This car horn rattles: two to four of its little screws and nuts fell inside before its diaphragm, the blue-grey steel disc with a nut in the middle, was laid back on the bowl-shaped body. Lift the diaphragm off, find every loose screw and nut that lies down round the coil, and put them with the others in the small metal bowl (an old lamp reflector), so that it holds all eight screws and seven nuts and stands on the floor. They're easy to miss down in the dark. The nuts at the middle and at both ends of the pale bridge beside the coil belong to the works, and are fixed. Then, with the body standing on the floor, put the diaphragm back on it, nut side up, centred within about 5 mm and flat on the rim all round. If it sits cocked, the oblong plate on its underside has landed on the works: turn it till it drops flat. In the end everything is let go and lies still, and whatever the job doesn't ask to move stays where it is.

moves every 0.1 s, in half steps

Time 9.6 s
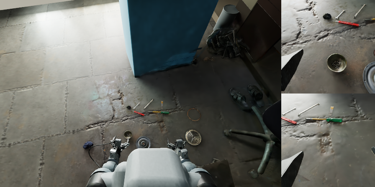C562 R561807318489560579599499515102e587730174 L458806319514557581599498485102e435732173

R490506499498494498479
R480512497498490498479
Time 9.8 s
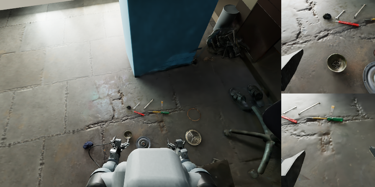C562 R560807318487560579599499517091e588730174 L458806319514557581599498485102e435732173

R456522494494478496484
R439532491492470492495e552512535
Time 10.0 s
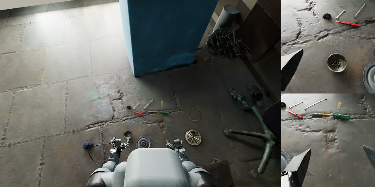C562 R555810317482563576597498525081e591731176 L458806319514557581599498485102e435732173

R460520496496480494500e537510526
R458522494494480496500
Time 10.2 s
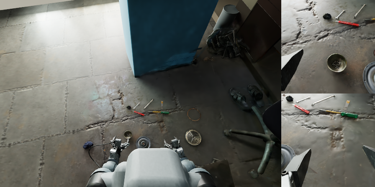C562 R550812316477564573595496532081e595732180 L458806319514557581599498485102e435732173

R443532491492472494500
R456524496496478494500
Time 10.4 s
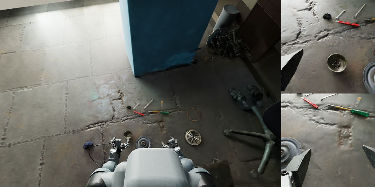C562 R545815315472567569591495541081e598734183 L458806319514557581599498485102e435732173

R454526494494476494500
R441532489492470492500
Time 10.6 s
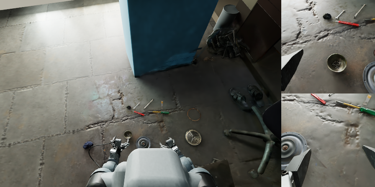C562 R540818314468569565587495549081e601736186 L458806319514557581599498485102e435732173

R456522496494478494500
R454526494494478494500
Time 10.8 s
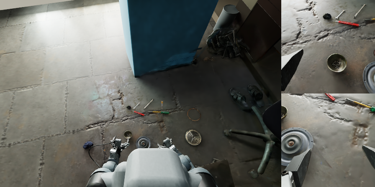C562 R535820313464571560583494556081e603738191 L458806319514557581599498485102e435732173

R444532493492470492500
R454526494494476496500
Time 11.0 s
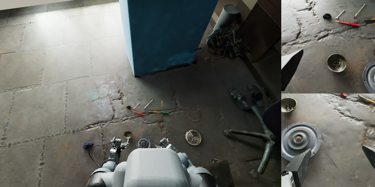C562 R530823312460574554576494564081e605741196 L458806319514557581599498485102e435732173

R454524496496478494500
R443534489492470492500
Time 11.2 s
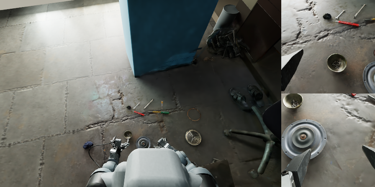C562 R525826311457576549570494571081e606743201 L458806319514557581599498485102e435732173

R452522494494476496500
R460524498494478494500
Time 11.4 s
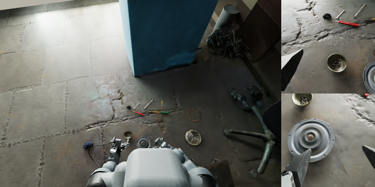C562 R520828310454578543564495577081e607746207 L458806319514557581599498485102e435732173

R445534489492472492500
R456524496496478494500
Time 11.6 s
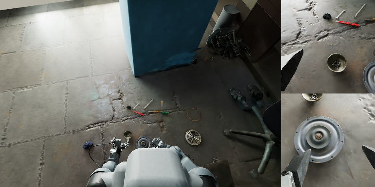C562 R515831309452580537557495582081e607749213 L458806319514557581599498485102e435732173

R456526494494476494500
R447532489492472492500
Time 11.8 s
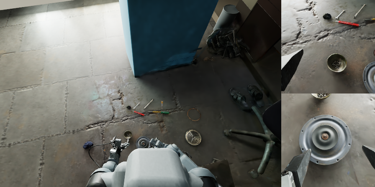C562 R511834308451582530549497587081e607751219 L458806319514557581599498485102e435732173

R456524498496478494500
R466526498496484496500
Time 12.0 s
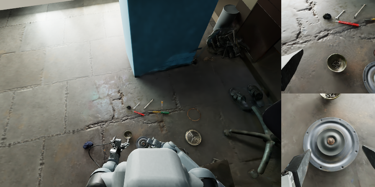C562 R506836308450583526542497590081e605753225 L458806319514557581599498485102e435732173

R472530497496486496500
R476526499496488496500
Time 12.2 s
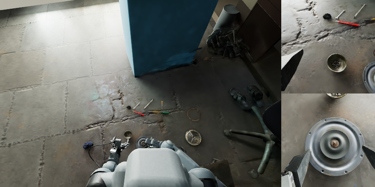C562 R503839307450584522538498592081e604755228 L458806319514557581599498485102e435732173

R482522499498492496500e479514515
R486518499498494498500e478512505
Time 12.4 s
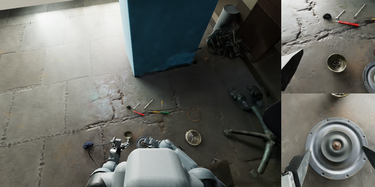C562 R501841307451585520535499594081e602756230 L458806319514557581599498485102e435732173

R490510497
R498510504500498498500
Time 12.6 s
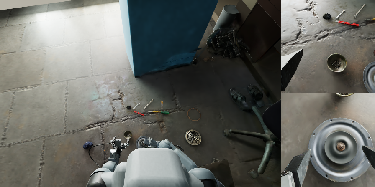C562 R501842306451585519535499594081e601757230 L458806319514557581599498485102e435732173

R496512506
R494514502
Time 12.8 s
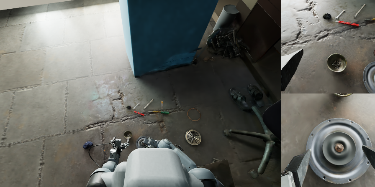C562 R500843307451585519534499594081e600757231 L458806319514557581599498485102e435732173

R494516500500498500500
R494514502e480508495
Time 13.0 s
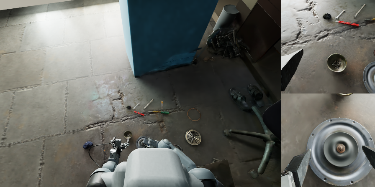C562 R500844307451585519533499594081e599757231 L458806319514557581599498485102e435732173

R498508502e484508493
hold
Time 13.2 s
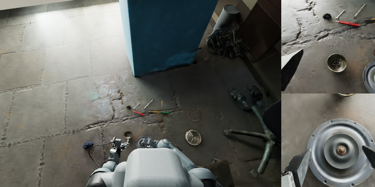C562 R499845307450585518533499594081e598758230 L458806319514557581599498485102e435732173

R504502502
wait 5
R506510506
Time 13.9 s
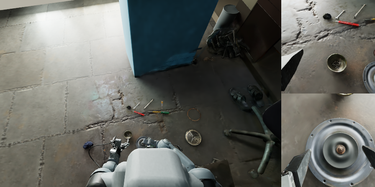C562 R499845307450585518533499594081e598758230 L458806319514557581599498485102e435732173

R511520511
R509516512
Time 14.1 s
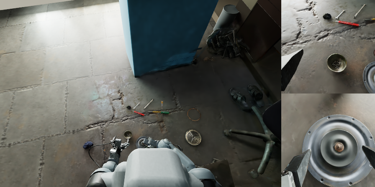C562 R501847308451585518533499594081e598758230 L458806319514557581599498485102e435732173

R502514510
R494514506
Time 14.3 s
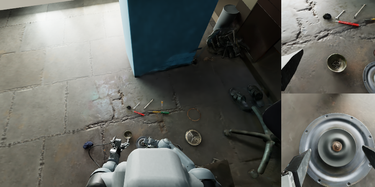C562 R501849308451585518533499594081e597758231 L458806319514557581599498485102e435732173

R496516504e480508495
R496516504e478508493
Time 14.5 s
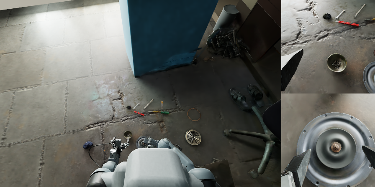C562 R500850309451585519533499594081e596759231 L458806319514557581599498485102e435732173

R498510502
R498510500
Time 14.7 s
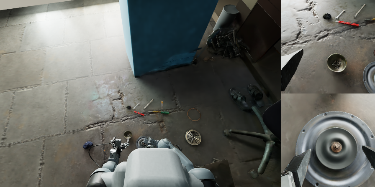C562 R500851309451585518533499594081e594760230 L458806319514557581599498485102e435732173

R496510502
R494514502
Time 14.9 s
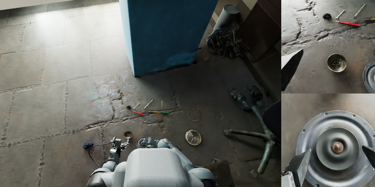C562 R500852309450585518533499594081e594760230 L458806319514557581599498485102e435732173

R496510504e482506497
R498502504500498500470e486504495
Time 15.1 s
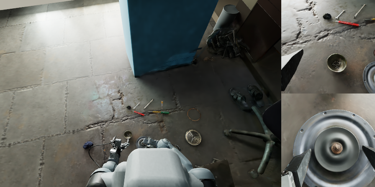C562 R500853309451585518533499594077e592760230 L458806319514557581599498485102e435732173

R498498502498500500470
R500500502500500500478
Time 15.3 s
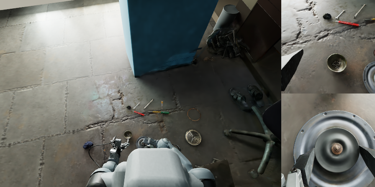C562 R500853310450585518533499595069e592761230 L458806319514557581599498485102e435732173

R498500500500500500483
R500500500500500500483
R500500500500500500483
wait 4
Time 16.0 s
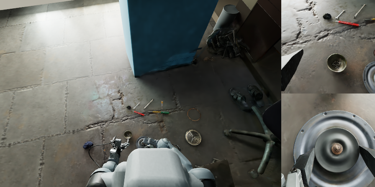C562 R500853310450585518533499595069e592761230 L458806319514557581599498485102e435732173

R500494500 L504504500496502502460
R500486500 L506510500492502502460
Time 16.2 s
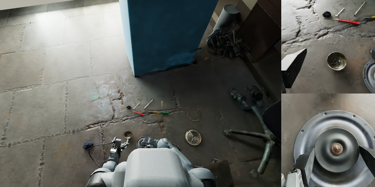C562 R500853310451585518533499594069e592760229 L459807318514559579599498484083e435732173

R502468500 L514516501482506505460
R500452502 L520524501474508507461e458530542
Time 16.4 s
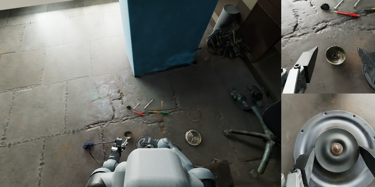C562 R501850309451586517533500594069e593760229 L460810317514566574598498482055e433735176

R522454507 L526522509474510509473e455542556
R544462508e523486477 L530526506473512511485
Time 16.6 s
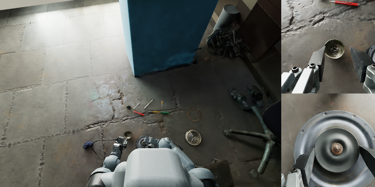C562 R504846309451585517532500595069e596759228 L462814317514574565598500479036e427738182

R567480509e525484473 L528522507474510509500
R567490509 L522518509478508507500
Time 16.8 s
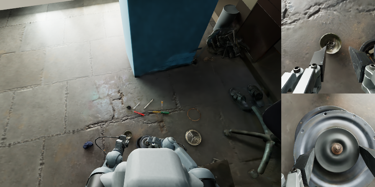C562 R510845310451585517532500595069e598757226 L465816318514580558597500477035e418741192

R569496509 L518518505480510509500
R568498507 L520522501480510509500
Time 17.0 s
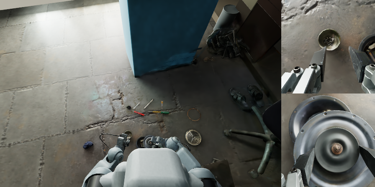C562 R518845311451585518533499595069e602755225 L467818317513585551597501475035e402740208

R570498506 L522522503478510509500e418488652
R573498508 L518522505480510509500e439486647
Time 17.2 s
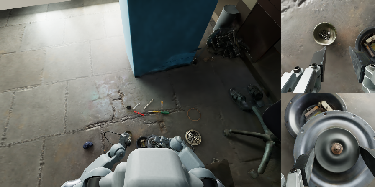C562 R525845311450585518533499595069e606753224 L469821317512589543596501472035e395739223

R573500508 L514520509482510509500
R572502506e523482489 L516524503480510507500
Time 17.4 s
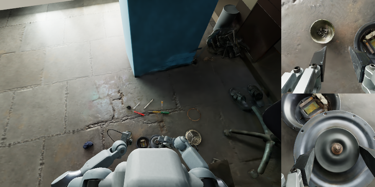C562 R532845312450585518532499595069e609751223 L471823316511593536595500469035e392738235

R572502506e521482489 L514522505480508509500e486484623
R574502506 L512522507479508511500e495480630
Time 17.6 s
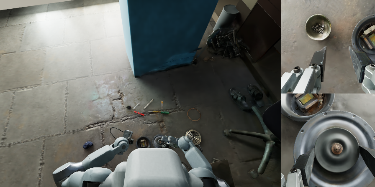C562 R539845312450585518532499595069e611749223 L473826316509596528594500467035e391737247

R577502508 L514524509476510509500
R562502505 L511520511482508509500
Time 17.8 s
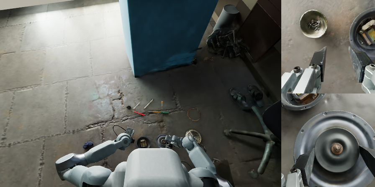C562 R546846313451585518533499595069e614747223 L474828316508598519593500464035e392736259

R544500504 L512526509481508511500
R532500502 L522534501472510509500e533466637
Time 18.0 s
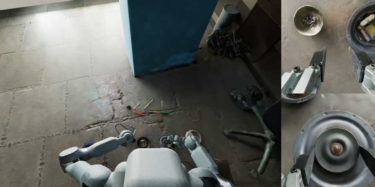C562 R550846313451585518533499595069e615746222 L477831315506599510592498461035e394734269

R520500503 L509520514484508507500e521462603
R508498502 L501518520494504508500
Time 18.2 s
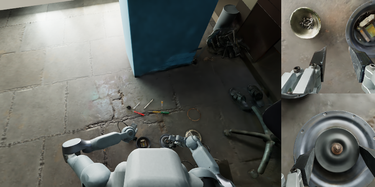C562 R553846314451585518533499594069e616745223 L478833317503600505591499459035e397731278

R498496500 L512524499492502504500
R498496500 L520522497492502502500e526494543
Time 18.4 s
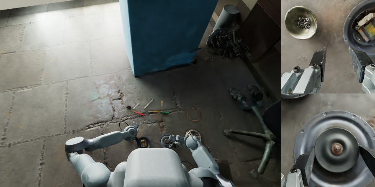C562 R553846313451585518533499594069e616745223 L480836316502600502591499459035e399731281

R498496500 L510516501494502502500e520480549
R498496500 L506512508496502502500
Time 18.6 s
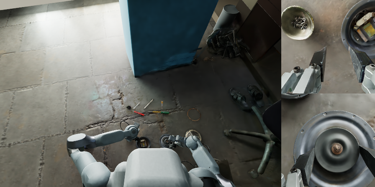C562 R552846313451585518533499594069e616745222 L481837316502600500591499458035e401730285

R498496502 L506512504
L508512502e516486531
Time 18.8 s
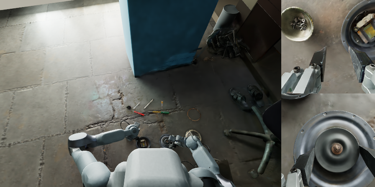C562 R552846313451585518533499594069e616745222 L482838316502600499591498458035e402729288

L510510500e516478539
L506510506
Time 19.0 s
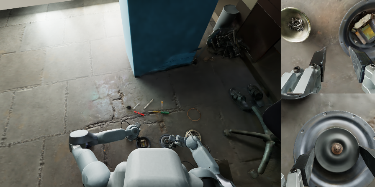C562 R552846313451585518533499594069e616745222 L483839317502600499591498458035e403727291

L506508502
L502504500e509488520
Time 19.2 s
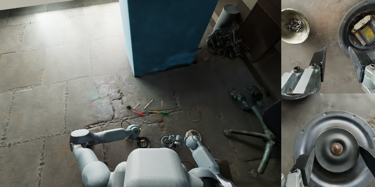C562 R552846313451585518533499594069e616745222 L484840316502600499591498458035e404727292

Le507486520
hold
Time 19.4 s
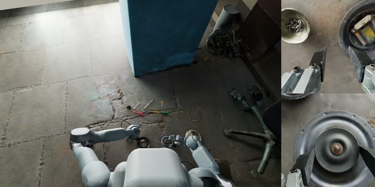C562 R552846313451585518533499594069e616745222 L483840317501600499591499458035e404725293

hold
hold
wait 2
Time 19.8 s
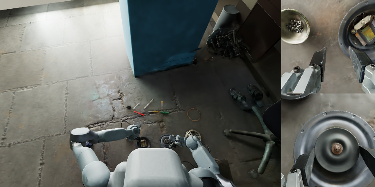C562 R552846313451585518533499594069e616745222 L483840317501600499591499458035e405725294

L506504496498496502482
L512506491500490502482
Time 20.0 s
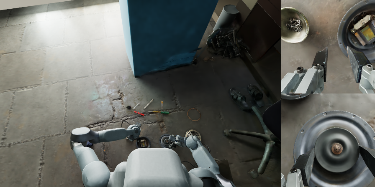C562 R552846313451585518533499594069e616745222 L484840316501600499592499460025e405726294

L523514483500478500487
L531520472500468500500e522516505
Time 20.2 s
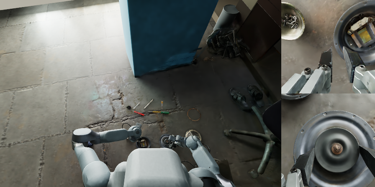C562 R552846313451585518533499594069e616745222 L487842314501600499595499470018e407728294

L536522468500464500500e526524503
L534522468500466500500
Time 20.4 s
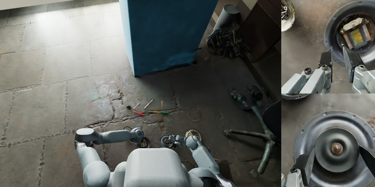C562 R552846313451585518533499594069e616745222 L491844312501600500598499482017e410731294

L534524466498464500500
L536524466498464500500
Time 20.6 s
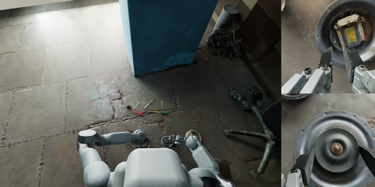C562 R552846313451585518533499594069e616745222 L494846308501600500600499495017e413735292

L523514481500478500500
L517514483500486500500
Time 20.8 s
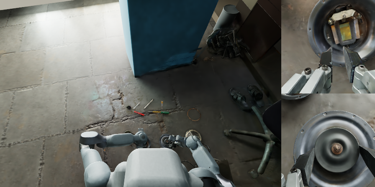C562 R552846313451585518533499594069e616745222 L496848306501600500600499502017e415737291

L517514485500488500500
L521516481498490500500
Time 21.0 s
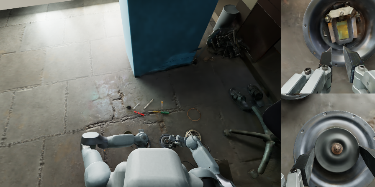C562 R552846313451585518533499594069e616745222 L499849305501600500600499507017e416739290

L515514485500492500500
L512510491500492500500
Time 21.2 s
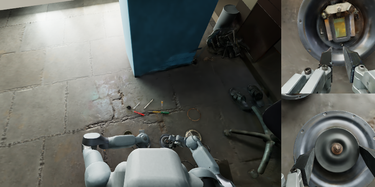C562 R552846313451585518533499594069e616745222 L500850303501600500600499509017e418740290

L510508492
L510508494
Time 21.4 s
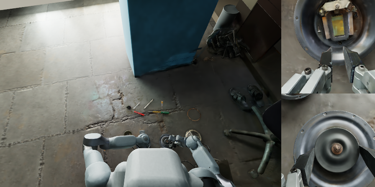C562 R552846313451585518533499594069e616745222 L501851303502600499599499511017e418741289

L508508492
L508508492
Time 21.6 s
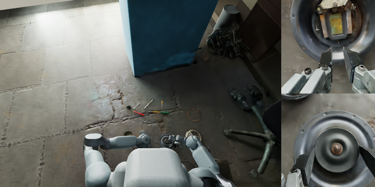C562 R552846313451585518533499594069e616745222 L502852302502600499599499511017e419742289

L508508492
L504506496
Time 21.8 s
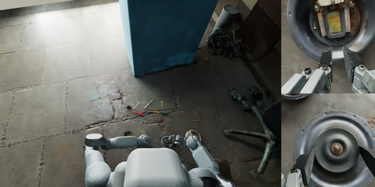C562 R552846313451585518533499594069e616745222 L503852301501600499599499511017e420742289

hold
hold
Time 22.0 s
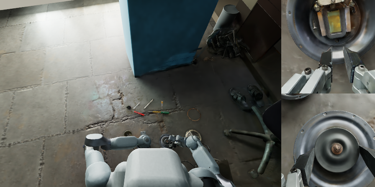C562 R552846313451585518533499594069e616745222 L503853301501600499599499511017e420743289

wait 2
L500512498
L500522498
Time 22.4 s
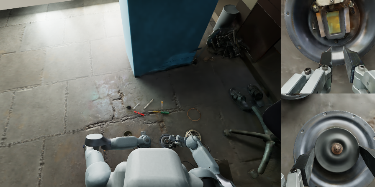C562 R552846313451585518533499594069e616745222 L503854301502600500599498511017e421743289

L498528498
L498524500
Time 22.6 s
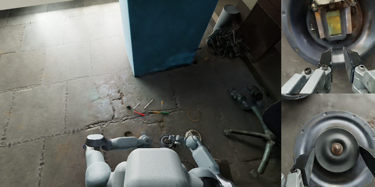C562 R552846313451585518533499594069e616745222 L503857301502600500599498511017e422744288

L498518500
L500514498
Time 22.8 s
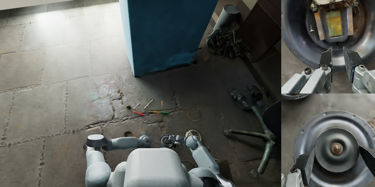C562 R552846313451585518533499594069e616745222 L503858301501600500599499511017e422744288

L500514498
L498516498
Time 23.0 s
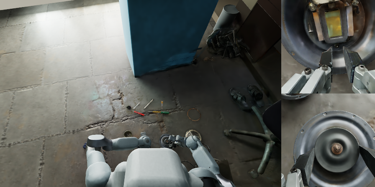C562 R552846313451585518533499594069e616745222 L503860301502600500599499511017e423745288

L498516500
L498510500
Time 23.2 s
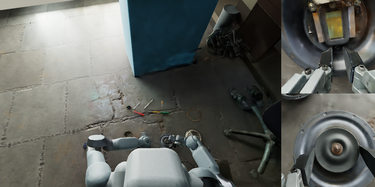C562 R552846313451585518533499594069e616745222 L503861301501600500599499511016e423745288

L500504500500498500483
L498504498500498500484
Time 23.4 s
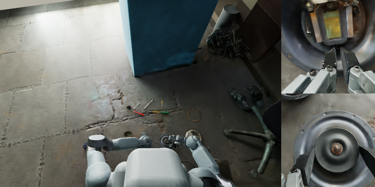C562 R552846313451585518533499594069e616745222 L504861301502600500599498511008e423745288

L496504498500500502492
L496502498500500502495
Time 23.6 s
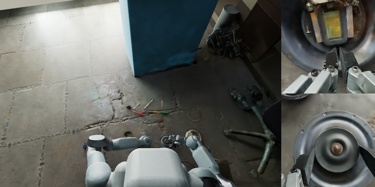C562 R552846313451585518533499594069e616745222 L504861301502600500599498511006e423745288

L496502498500500502495
L496504498500500500495
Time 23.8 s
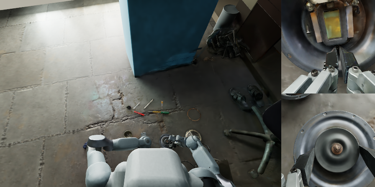C562 R552846313451585518533499594069e616745222 L504861301502600500599498511006e423745288

L496504498
L496502498
L496502498
L496502498
L496502498
L496502498
L496502498
L496502498
L496492498
L496480498
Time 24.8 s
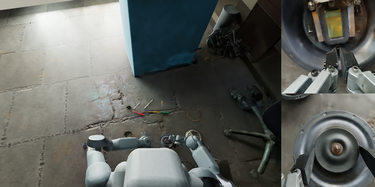C562 R552846313451585518533499594069e616745222 L503861301501600500599499511006e423745287

L496458502
L497440510500504500495
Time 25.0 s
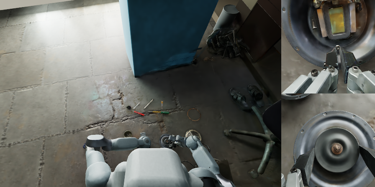C562 R552846313451585518533499594069e616745222 L502856300501600499599500511006e421743288

L481446525500514500495
L468458534502522498495
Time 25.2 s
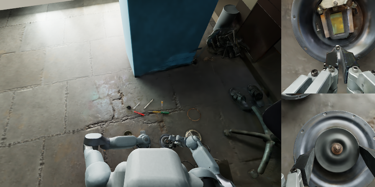C562 R552846313451585518533499594069e616745222 L500851303501600499600499505006e418740290

L450478543502526500495
L444490545500532500495
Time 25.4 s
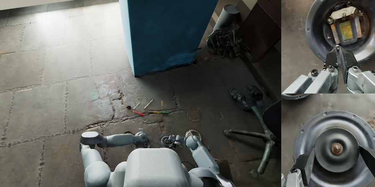C562 R552846313451585518533499594069e616745222 L495849306501600499600499494006e414736291

L462496534500520500495
L456498538502520502495e476480501
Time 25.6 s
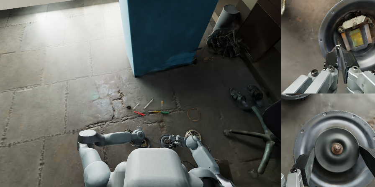C562 R552846313450585518533499594069e616745222 L491849310501600499599499486006e412733292

L452500538500530500495e472474503
L456498536502518500495
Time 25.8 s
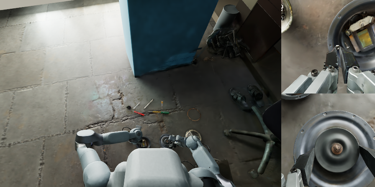C562 R552846313450585518533499594069e616745222 L486849313501600499597499477006e409731292

L456496540502518500495
L452498536500530500495
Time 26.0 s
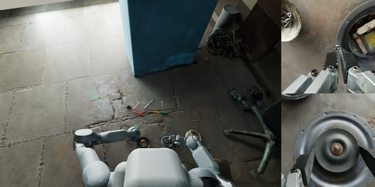C562 R552846313450585518533499594069e616745222 L483849316502600499595498468006e407729293

L454498536502520502495
L456498536500518502495e492452532
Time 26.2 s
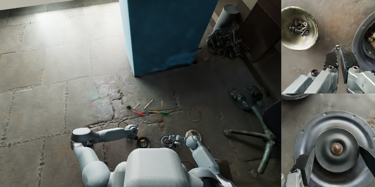C562 R552846313450585518533499594069e616745222 L479849320501600499593499464006e405726294

L456500534500524500495e496444538
L450498545504522504495
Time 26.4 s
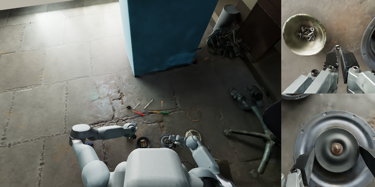C562 R552846313450585518533499594069e616745222 L474849323501600499589498454006e405720298

L459502530500514502495
L471506521498510500495
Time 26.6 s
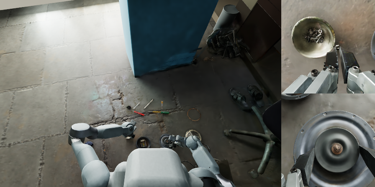C562 R552846313450585518533499594069e616745222 L471850325502600498586498449006e405718299

L469506526502506502495e507464530
L475504519502506502495e514458535
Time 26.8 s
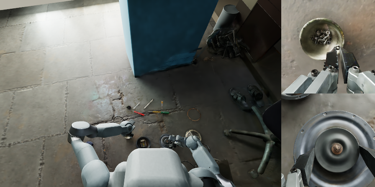C562 R552846313450585518533499594069e616745222 L469851327501600499585498448006e405715301

L479500517500508502495
L485500515
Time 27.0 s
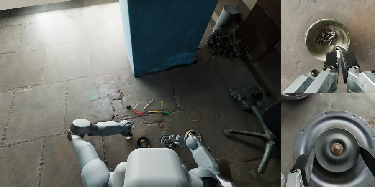C562 R552846313450585518533499594069e616745222 L467851328501600499584498446006e406713303

L489502511
L491504510e519472527
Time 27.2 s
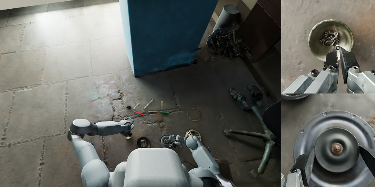C562 R552846313450585518533499594069e616745222 L466852329501600498584498446006e407712304

L489504511e524466533
L485502517
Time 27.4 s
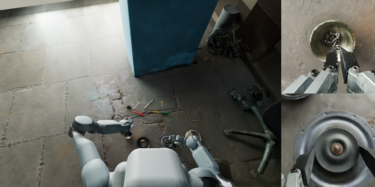C562 R552846313450585518533499594069e616745222 L465852330501600498584498446006e409709307

L489502511
L496500504e511486513
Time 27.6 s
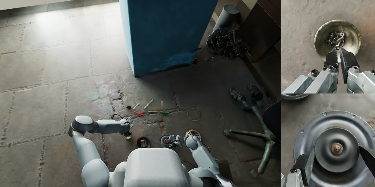C562 R552846314450585518533499594069e616745222 L464853330501600498584498446006e409708308

Le511486513
L498498504
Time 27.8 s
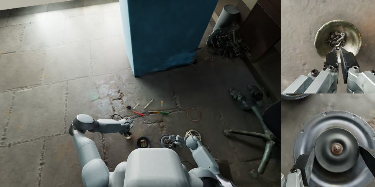C562 R552846314450585518533499594069e616745222 L464853330500600499584499446006e410707309

hold
L504498502
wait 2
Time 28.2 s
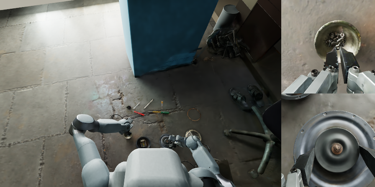C562 R552846314450585518533499594069e616745222 L464852331501600499584499446006e410707309

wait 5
L502512500
L504524500
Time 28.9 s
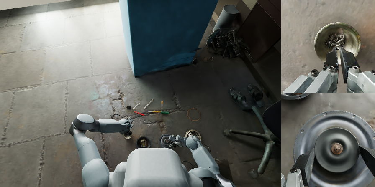C562 R552846314450585518533499594069e616745222 L465853331501600499584499446006e411708309

L502520498500502500519
L498508498500502500519e510498507
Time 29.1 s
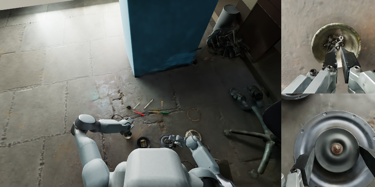C562 R552846314450585518533499594069e616745222 L465855330501600499584499445014e412709310

L498502500500500500515e508494508
L498500502500500500505
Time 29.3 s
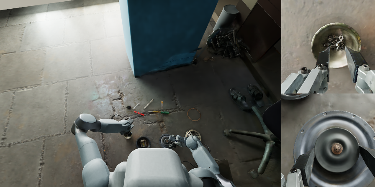C562 R552846314450585518533499594069e616745222 L465855330501600499583499445024e413708310

hold
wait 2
L500490498
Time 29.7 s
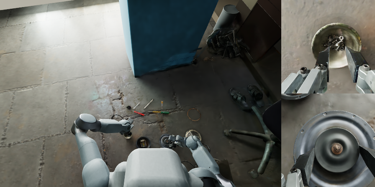C562 R552846314450585518533499594069e616745222 L465855331501600499583499445024e413708310

L502480498
L512470491500510500500
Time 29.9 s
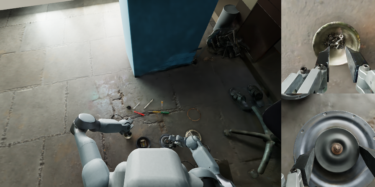C562 R552846314450585518533499594069e616745222 L465853330501600499583499444024e412706311

L521466483500518500500e515462523
L535478470500526500500e534466530
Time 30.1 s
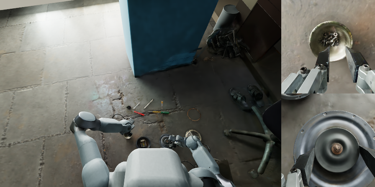C562 R552846314450585518533499594069e616745222 L468850329501600499579499438024e414703313

L542490464500534500500
L546498456498538500500
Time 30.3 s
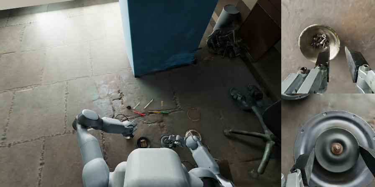C562 R552846314450585518533499594069e616745222 L472849325501600499570499429024e418702315

L544500456498538500500
L546498458500538500500e560484531
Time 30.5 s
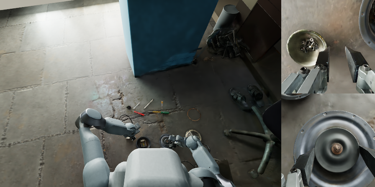C562 R552846314450585518533499594069e616745222 L477849321501600499560499420024e422701318

L544498456500538500500e568482531
L542498458500538500500
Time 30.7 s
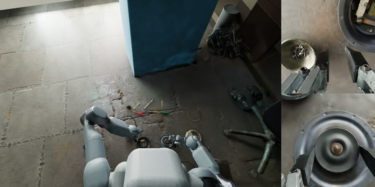C562 R552846314450585518533499594069e616745222 L482849317501600500548499412024e429700320

L536502460498534502500
L525502473498522502500
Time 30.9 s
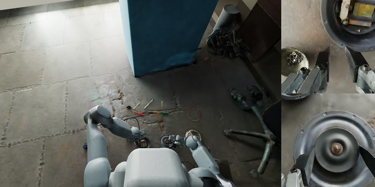C562 R552846314450585518533499594069e616745222 L486849314500600499539499408024e433700322

L521504479500514500500
L517508477500510500500
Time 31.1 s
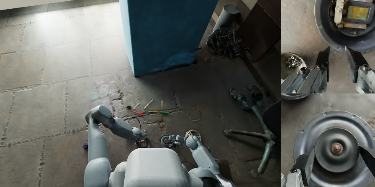C562 R552846314450585518533499594069e616745222 L488850313500600500535499406024e435700322

L523510473498510500500
L517508479498508500500e528506505
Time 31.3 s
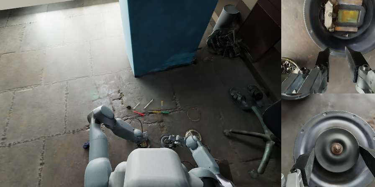C562 R552846314450585518533499594069e616745222 L490850310500600499532499405024e437701323

L511506487500506500500
L507506490
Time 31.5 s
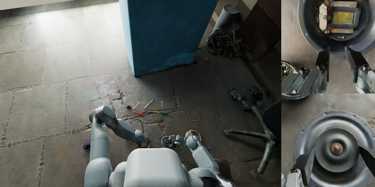C562 R552846314450585518533499594069e616745222 L491851309500600499530499405024e439702323

L510508492
L511510487500502500500
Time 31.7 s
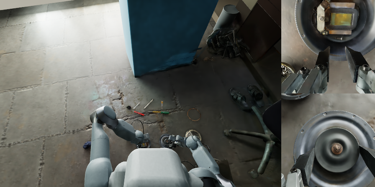C562 R552846314450585518533499594069e616745222 L492852308500600499530499404024e440702323

L511508489
L508506492
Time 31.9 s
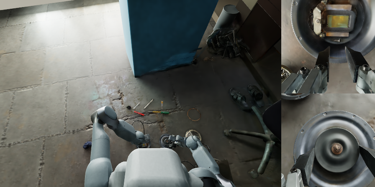C562 R552846314450585518533499594069e616745222 L493852307500600499529499404024e441703323

L504504496
hold
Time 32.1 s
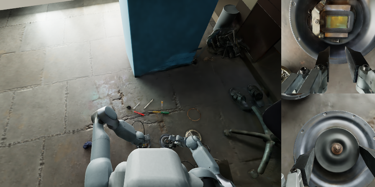C562 R552846314450585518533499594069e616745222 L493853307500600499529499404024e441704323

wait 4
L500510502
L498522502
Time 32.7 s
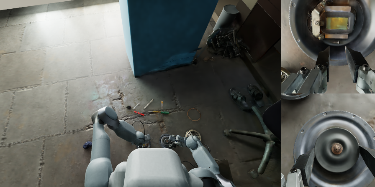C562 R552846314450585518533499594069e616745222 L493853307500600499529499404024e442704323

L498526502
L496524500
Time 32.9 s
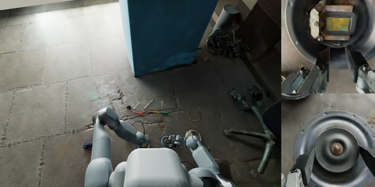C562 R552846314450585518533499594069e616745222 L493856307500600499529499404024e443706322

L498518500
L496516500
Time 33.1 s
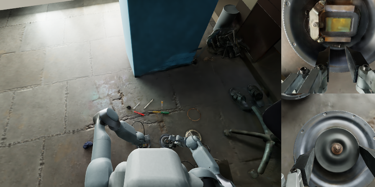C562 R552846314450585518533499594069e616745222 L493858307500600499529499404024e443708322

L498516500e492518492
L498516500e492520490
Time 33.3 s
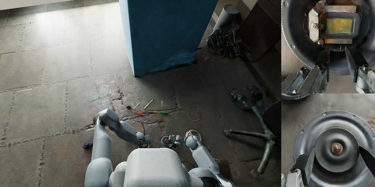C562 R552846314450585518533499594069e616745222 L493860307500600499529499404024e443709321

L498516498
L498508500
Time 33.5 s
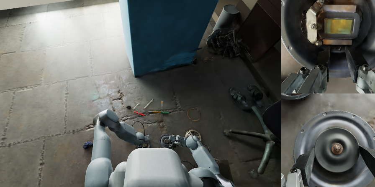C562 R552846314450585518533499594069e616745222 L493860307500600499529499404024e442711321

L498504502500500502476
L498504500500502502476
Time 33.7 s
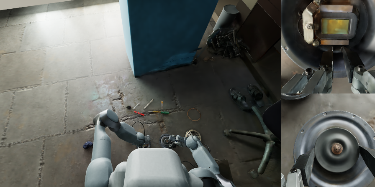C562 R552846314450585518533499594069e616745222 L493861306500600498529498404015e443711320

L494504506502502500485
L495504510502500500488
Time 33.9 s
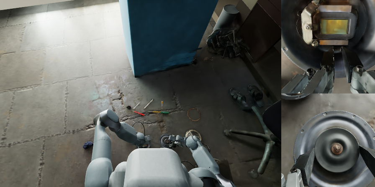C562 R552846314450585518533499594069e616745222 L494861306500600498528498404014e443711320

L495504510502500500488
L495504510502500500488
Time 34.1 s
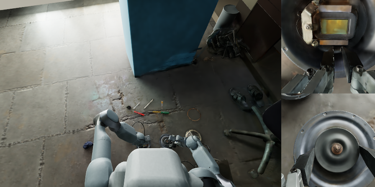C562 R552846314450585518533499594069e616745222 L494861306500600498528498404014e443711320

L495504510
L495504510
L495504510
L495504510
L495504510
L495504510
L495504510
L495504510
L495490510
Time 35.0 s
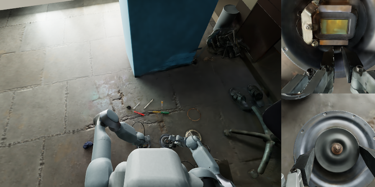C562 R552846314450585518533499594069e616745222 L493861306500600498528498404014e442710321

L495478510
L489454513
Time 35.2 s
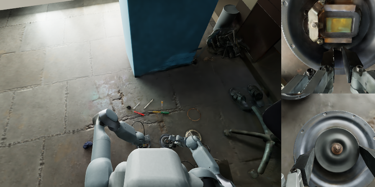C562 R552846314450585518533499594069e616745222 L493858307500600499528499404014e441708321

L483440513
L466452532
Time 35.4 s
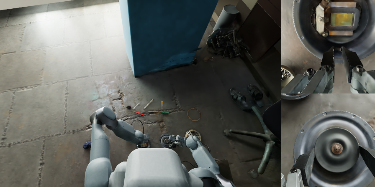C562 R552846314450585518533499594069e616745222 L491852309501600499528499404014e438703322

L452474542
L448486541
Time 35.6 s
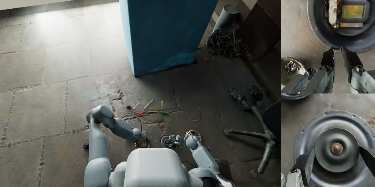C562 R552846314450585518533499594069e616745222 L486850313500600499528498404014e435700322

L448494543
L446498549502500502490
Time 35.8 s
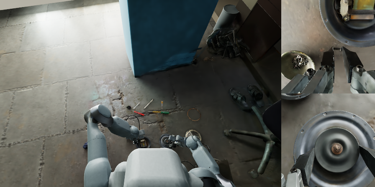C562 R552846314450585518533499594069e616745222 L482850317501600499528498404014e433697322

L439500555
L460498536
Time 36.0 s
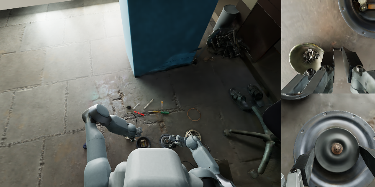C562 R552846314450585518533499594069e616745222 L476850321500600499528499404014e431695322

L464502532
L465504528
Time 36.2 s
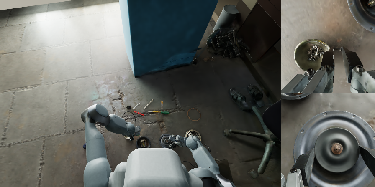C562 R552846314450585518533499594069e616745222 L474850323500600499528499404014e430695322

L460506534
L467504530e502490502
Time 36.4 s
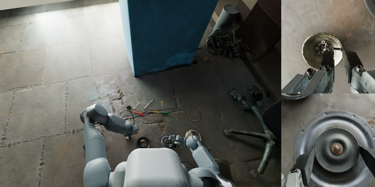C562 R552846314450585518533499594069e616745222 L470851326500600499528499404014e430694322

L475502521e504492502
L481502517
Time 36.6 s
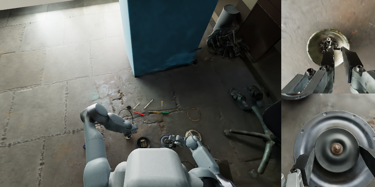C562 R552846314450585518533499594069e616745222 L468851328500600499528499404014e430693322

L485504513
L485504513
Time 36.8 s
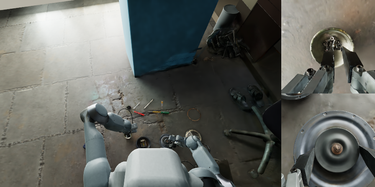C562 R552846314450585518533499594069e616745222 L467851330500600500528500404014e430693322

L485504511
L484506509
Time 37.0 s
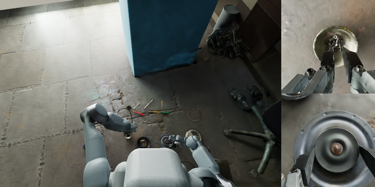C562 R552846314450585518533499594069e616745222 L466852331500600500528500404014e430693322

L486506509
L488504505
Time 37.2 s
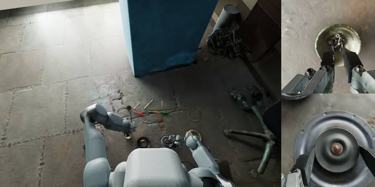C562 R552846314450585518533499594069e616745222 L465852332500600500528500404014e430693322

L492502502
L496502498
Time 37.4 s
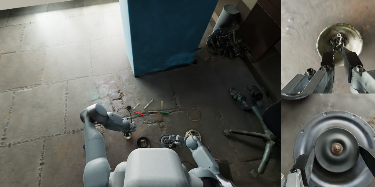C562 R552846314450585518533499594069e616745222 L465853332500600500528500404014e430694322

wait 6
R484500499 L498510496
R468500498 L498520492
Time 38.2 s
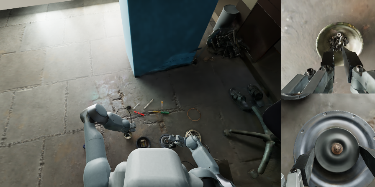C562 R551846313451585518533499594069e615746222 L464854331500600500528500404014e429695322

R442500495 L498516494500500500515
R428498494 L500506500500500500515
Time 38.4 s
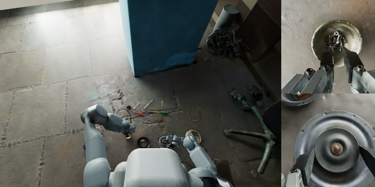C562 R545846313451585518533499594069e613747222 L464855330500600499529499404019e430696322

R424496496 L502498504502500500512
R424496496 L504490502
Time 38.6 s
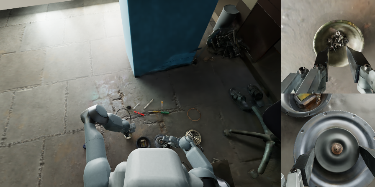C562 R538846312451585518533499594069e610750223 L464855330499600500529500404027e429696322

R424498498 L504482500
R420498494 L502478502
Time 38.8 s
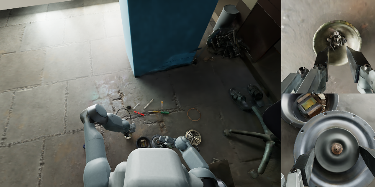C562 R531846312451585518533499594069e607752223 L464853330500600500528500404027e429694322

R448498497 L502484502
R448498497 L496472500
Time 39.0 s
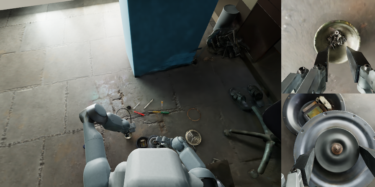C562 R526846311451585518533499594069e604753223 L464852330500600500528500404027e428692322

R440500499 L488458501
R418496494 L484450503
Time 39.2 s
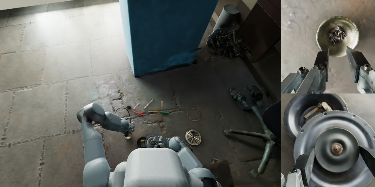C562 R519846311451585518533499594069e601755224 L463847331500600500529500404027e426689322

R444498497e460518496 L490466500
R454502498e460518494 L486470501
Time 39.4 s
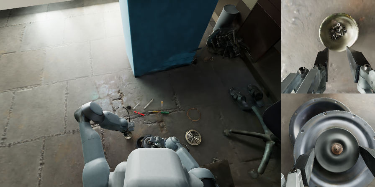C562 R513846311451585518532499595069e597757224 L461844331500600500529500404027e425685321

R458506498 L480470499
R458508494 L478470501
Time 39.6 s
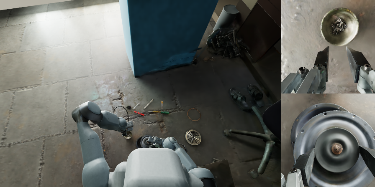C562 R509846311450585518533499594069e594759224 L459841331500600500529500404027e423683321

R464506494 L484476499e500470500
R470504498 L486480499e506472502
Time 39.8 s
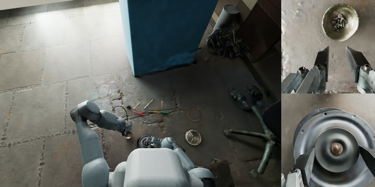C562 R506847310450585518533499594069e592760224 L457839331500600500529500404027e422680321

R478504497 L490484500
R482506499e476508493 L492488500
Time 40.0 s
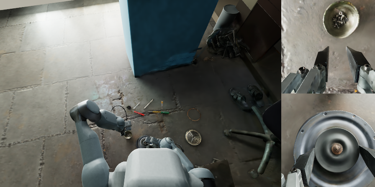C562 R504847310451585518533499595069e590760224 L456838331499600500529500404027e423678321

R484508499e474508493 L494488500
R484506497 L492488500
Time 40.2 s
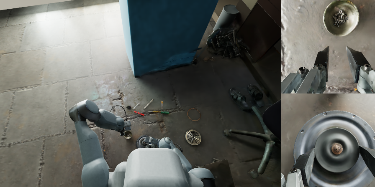C562 R502847310450585518533499595069e588761224 L455837330499600500529500404027e422677320

R488508497 L494488500
R486508497 L494490500
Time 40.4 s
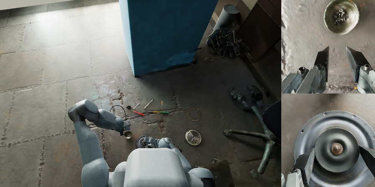C562 R501848310450585518533499594069e587761223 L455836330499600500529500404027e422676320

R488506497 L496492500e508488504
R494502498 L498496502e510492503
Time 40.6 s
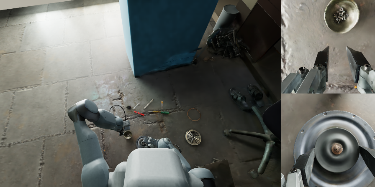C562 R500848310450585518533499594069e586761223 L454835330500600500529500404027e422675320

hold
hold
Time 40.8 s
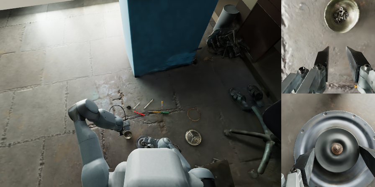C562 R500848310450585518533499594069e586761224 L454835331500600500529500404027e422675320

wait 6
R500508500
R498514498
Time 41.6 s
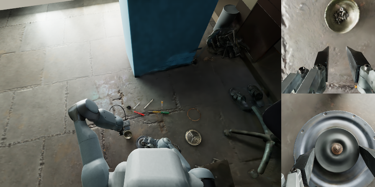C562 R500849310451585518533499594069e586762224 L454835331500600500529500404027e422675320

R500516498
R500516498
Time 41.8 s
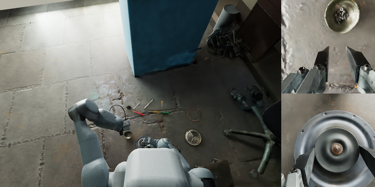C562 R500851310451585518533499594069e585762224 L454835331500600500529500404027e422675320

R500516500
R500508498
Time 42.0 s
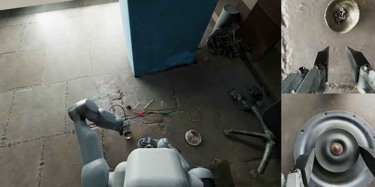C562 R500852310451585518533499594069e585762224 L454835331500600500529500404027e422675320

R500508498
R500510498
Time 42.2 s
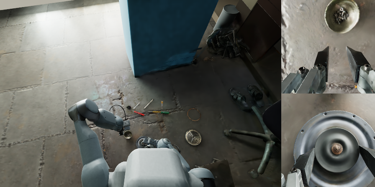C562 R500853310451585518533499594069e585762224 L454835331500600500529500404027e422675320

R500510498
hold
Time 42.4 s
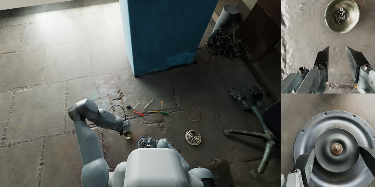C562 R500853310450585518533499595069e585762224 L454835331500600500529500404027e422675320

R502504498
R502504498
R502504498
R502504498
R502504498
R502504498
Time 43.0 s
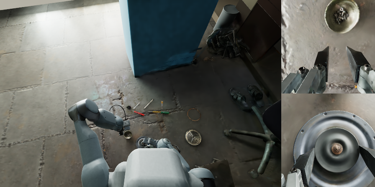C562 R500853310450585518533499595069e585762224 L454835331500600500529500404027e422675320

R502504498500500500516
R502504498500500500516
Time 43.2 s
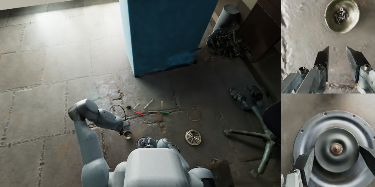C562 R500853310450585518533499595075e585762224 L454835331500600500529500404027e422675320

R502504498498502500514
R502500498498500500505
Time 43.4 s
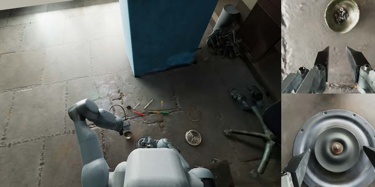C562 R500854309450585518533499594083e585762224 L454835331500600500529500404027e422675320

hold
hold
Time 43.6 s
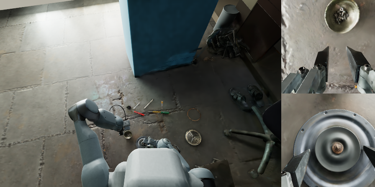C562 R500854309450585518533499595084e585762224 L454835331500600500529500404027e422675320

hold
R504490498
R508480496
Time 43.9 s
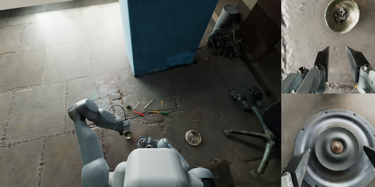C562 R500853309450585517532500595084e585762224 L454835331500600500529500404027e422675320

R516458493
R524442493
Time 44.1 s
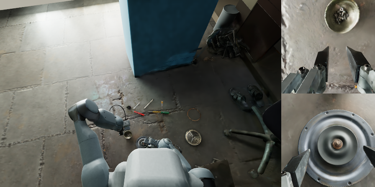C562 R502848308451585517532500595084e588761223 L454835331500600500529500404027e422675320

R526432495
R526430493
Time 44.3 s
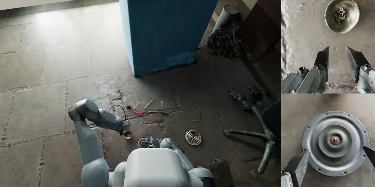C562 R505842307451585517533500595084e591759221 L454835331500600500529500404027e422675320

R518448493e509490472
R512464497e493496474
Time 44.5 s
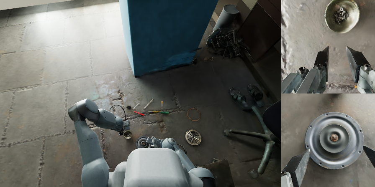C562 R507837307451585517532500595084e592758219 L454835331500600500529500404027e422675320

R504482498
R502494502
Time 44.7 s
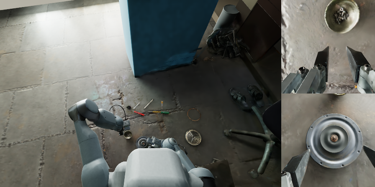C562 R507836307450585517532500595084e591758218 L454835331500600500529500404027e422675320

hold
hold
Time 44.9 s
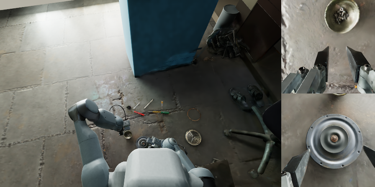C562 R507836307450585517532500595084e591758218 L454835331500600500529500404027e422675320

hold
hold
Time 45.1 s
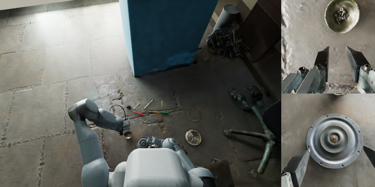C562 R507836307450585517532500595084e591758218 L454835331500600500529500404027e422675320

hold
hold
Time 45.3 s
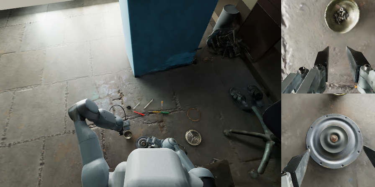C562 R507836307450585518532499595084e591758217 L454835331500600500529500404027e422675320

hold
hold
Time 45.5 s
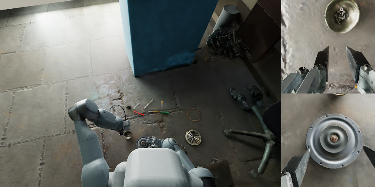C562 R507836307450585518532499595084e591758217 L454835331500600500529500404027e422675320

hold
hold
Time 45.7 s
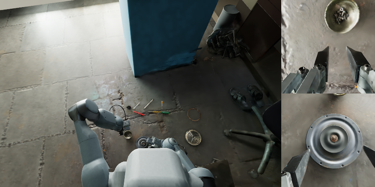C562 R507836307450585518532499595084e591758217 L454835331500600500529500404027e422675320

hold
hold
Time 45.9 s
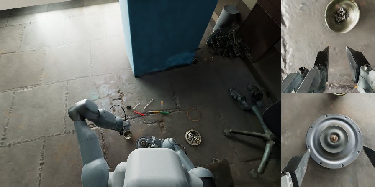C562 R507836307450585518532500595084e591758217 L454835331500600500529500404027e422675320

done
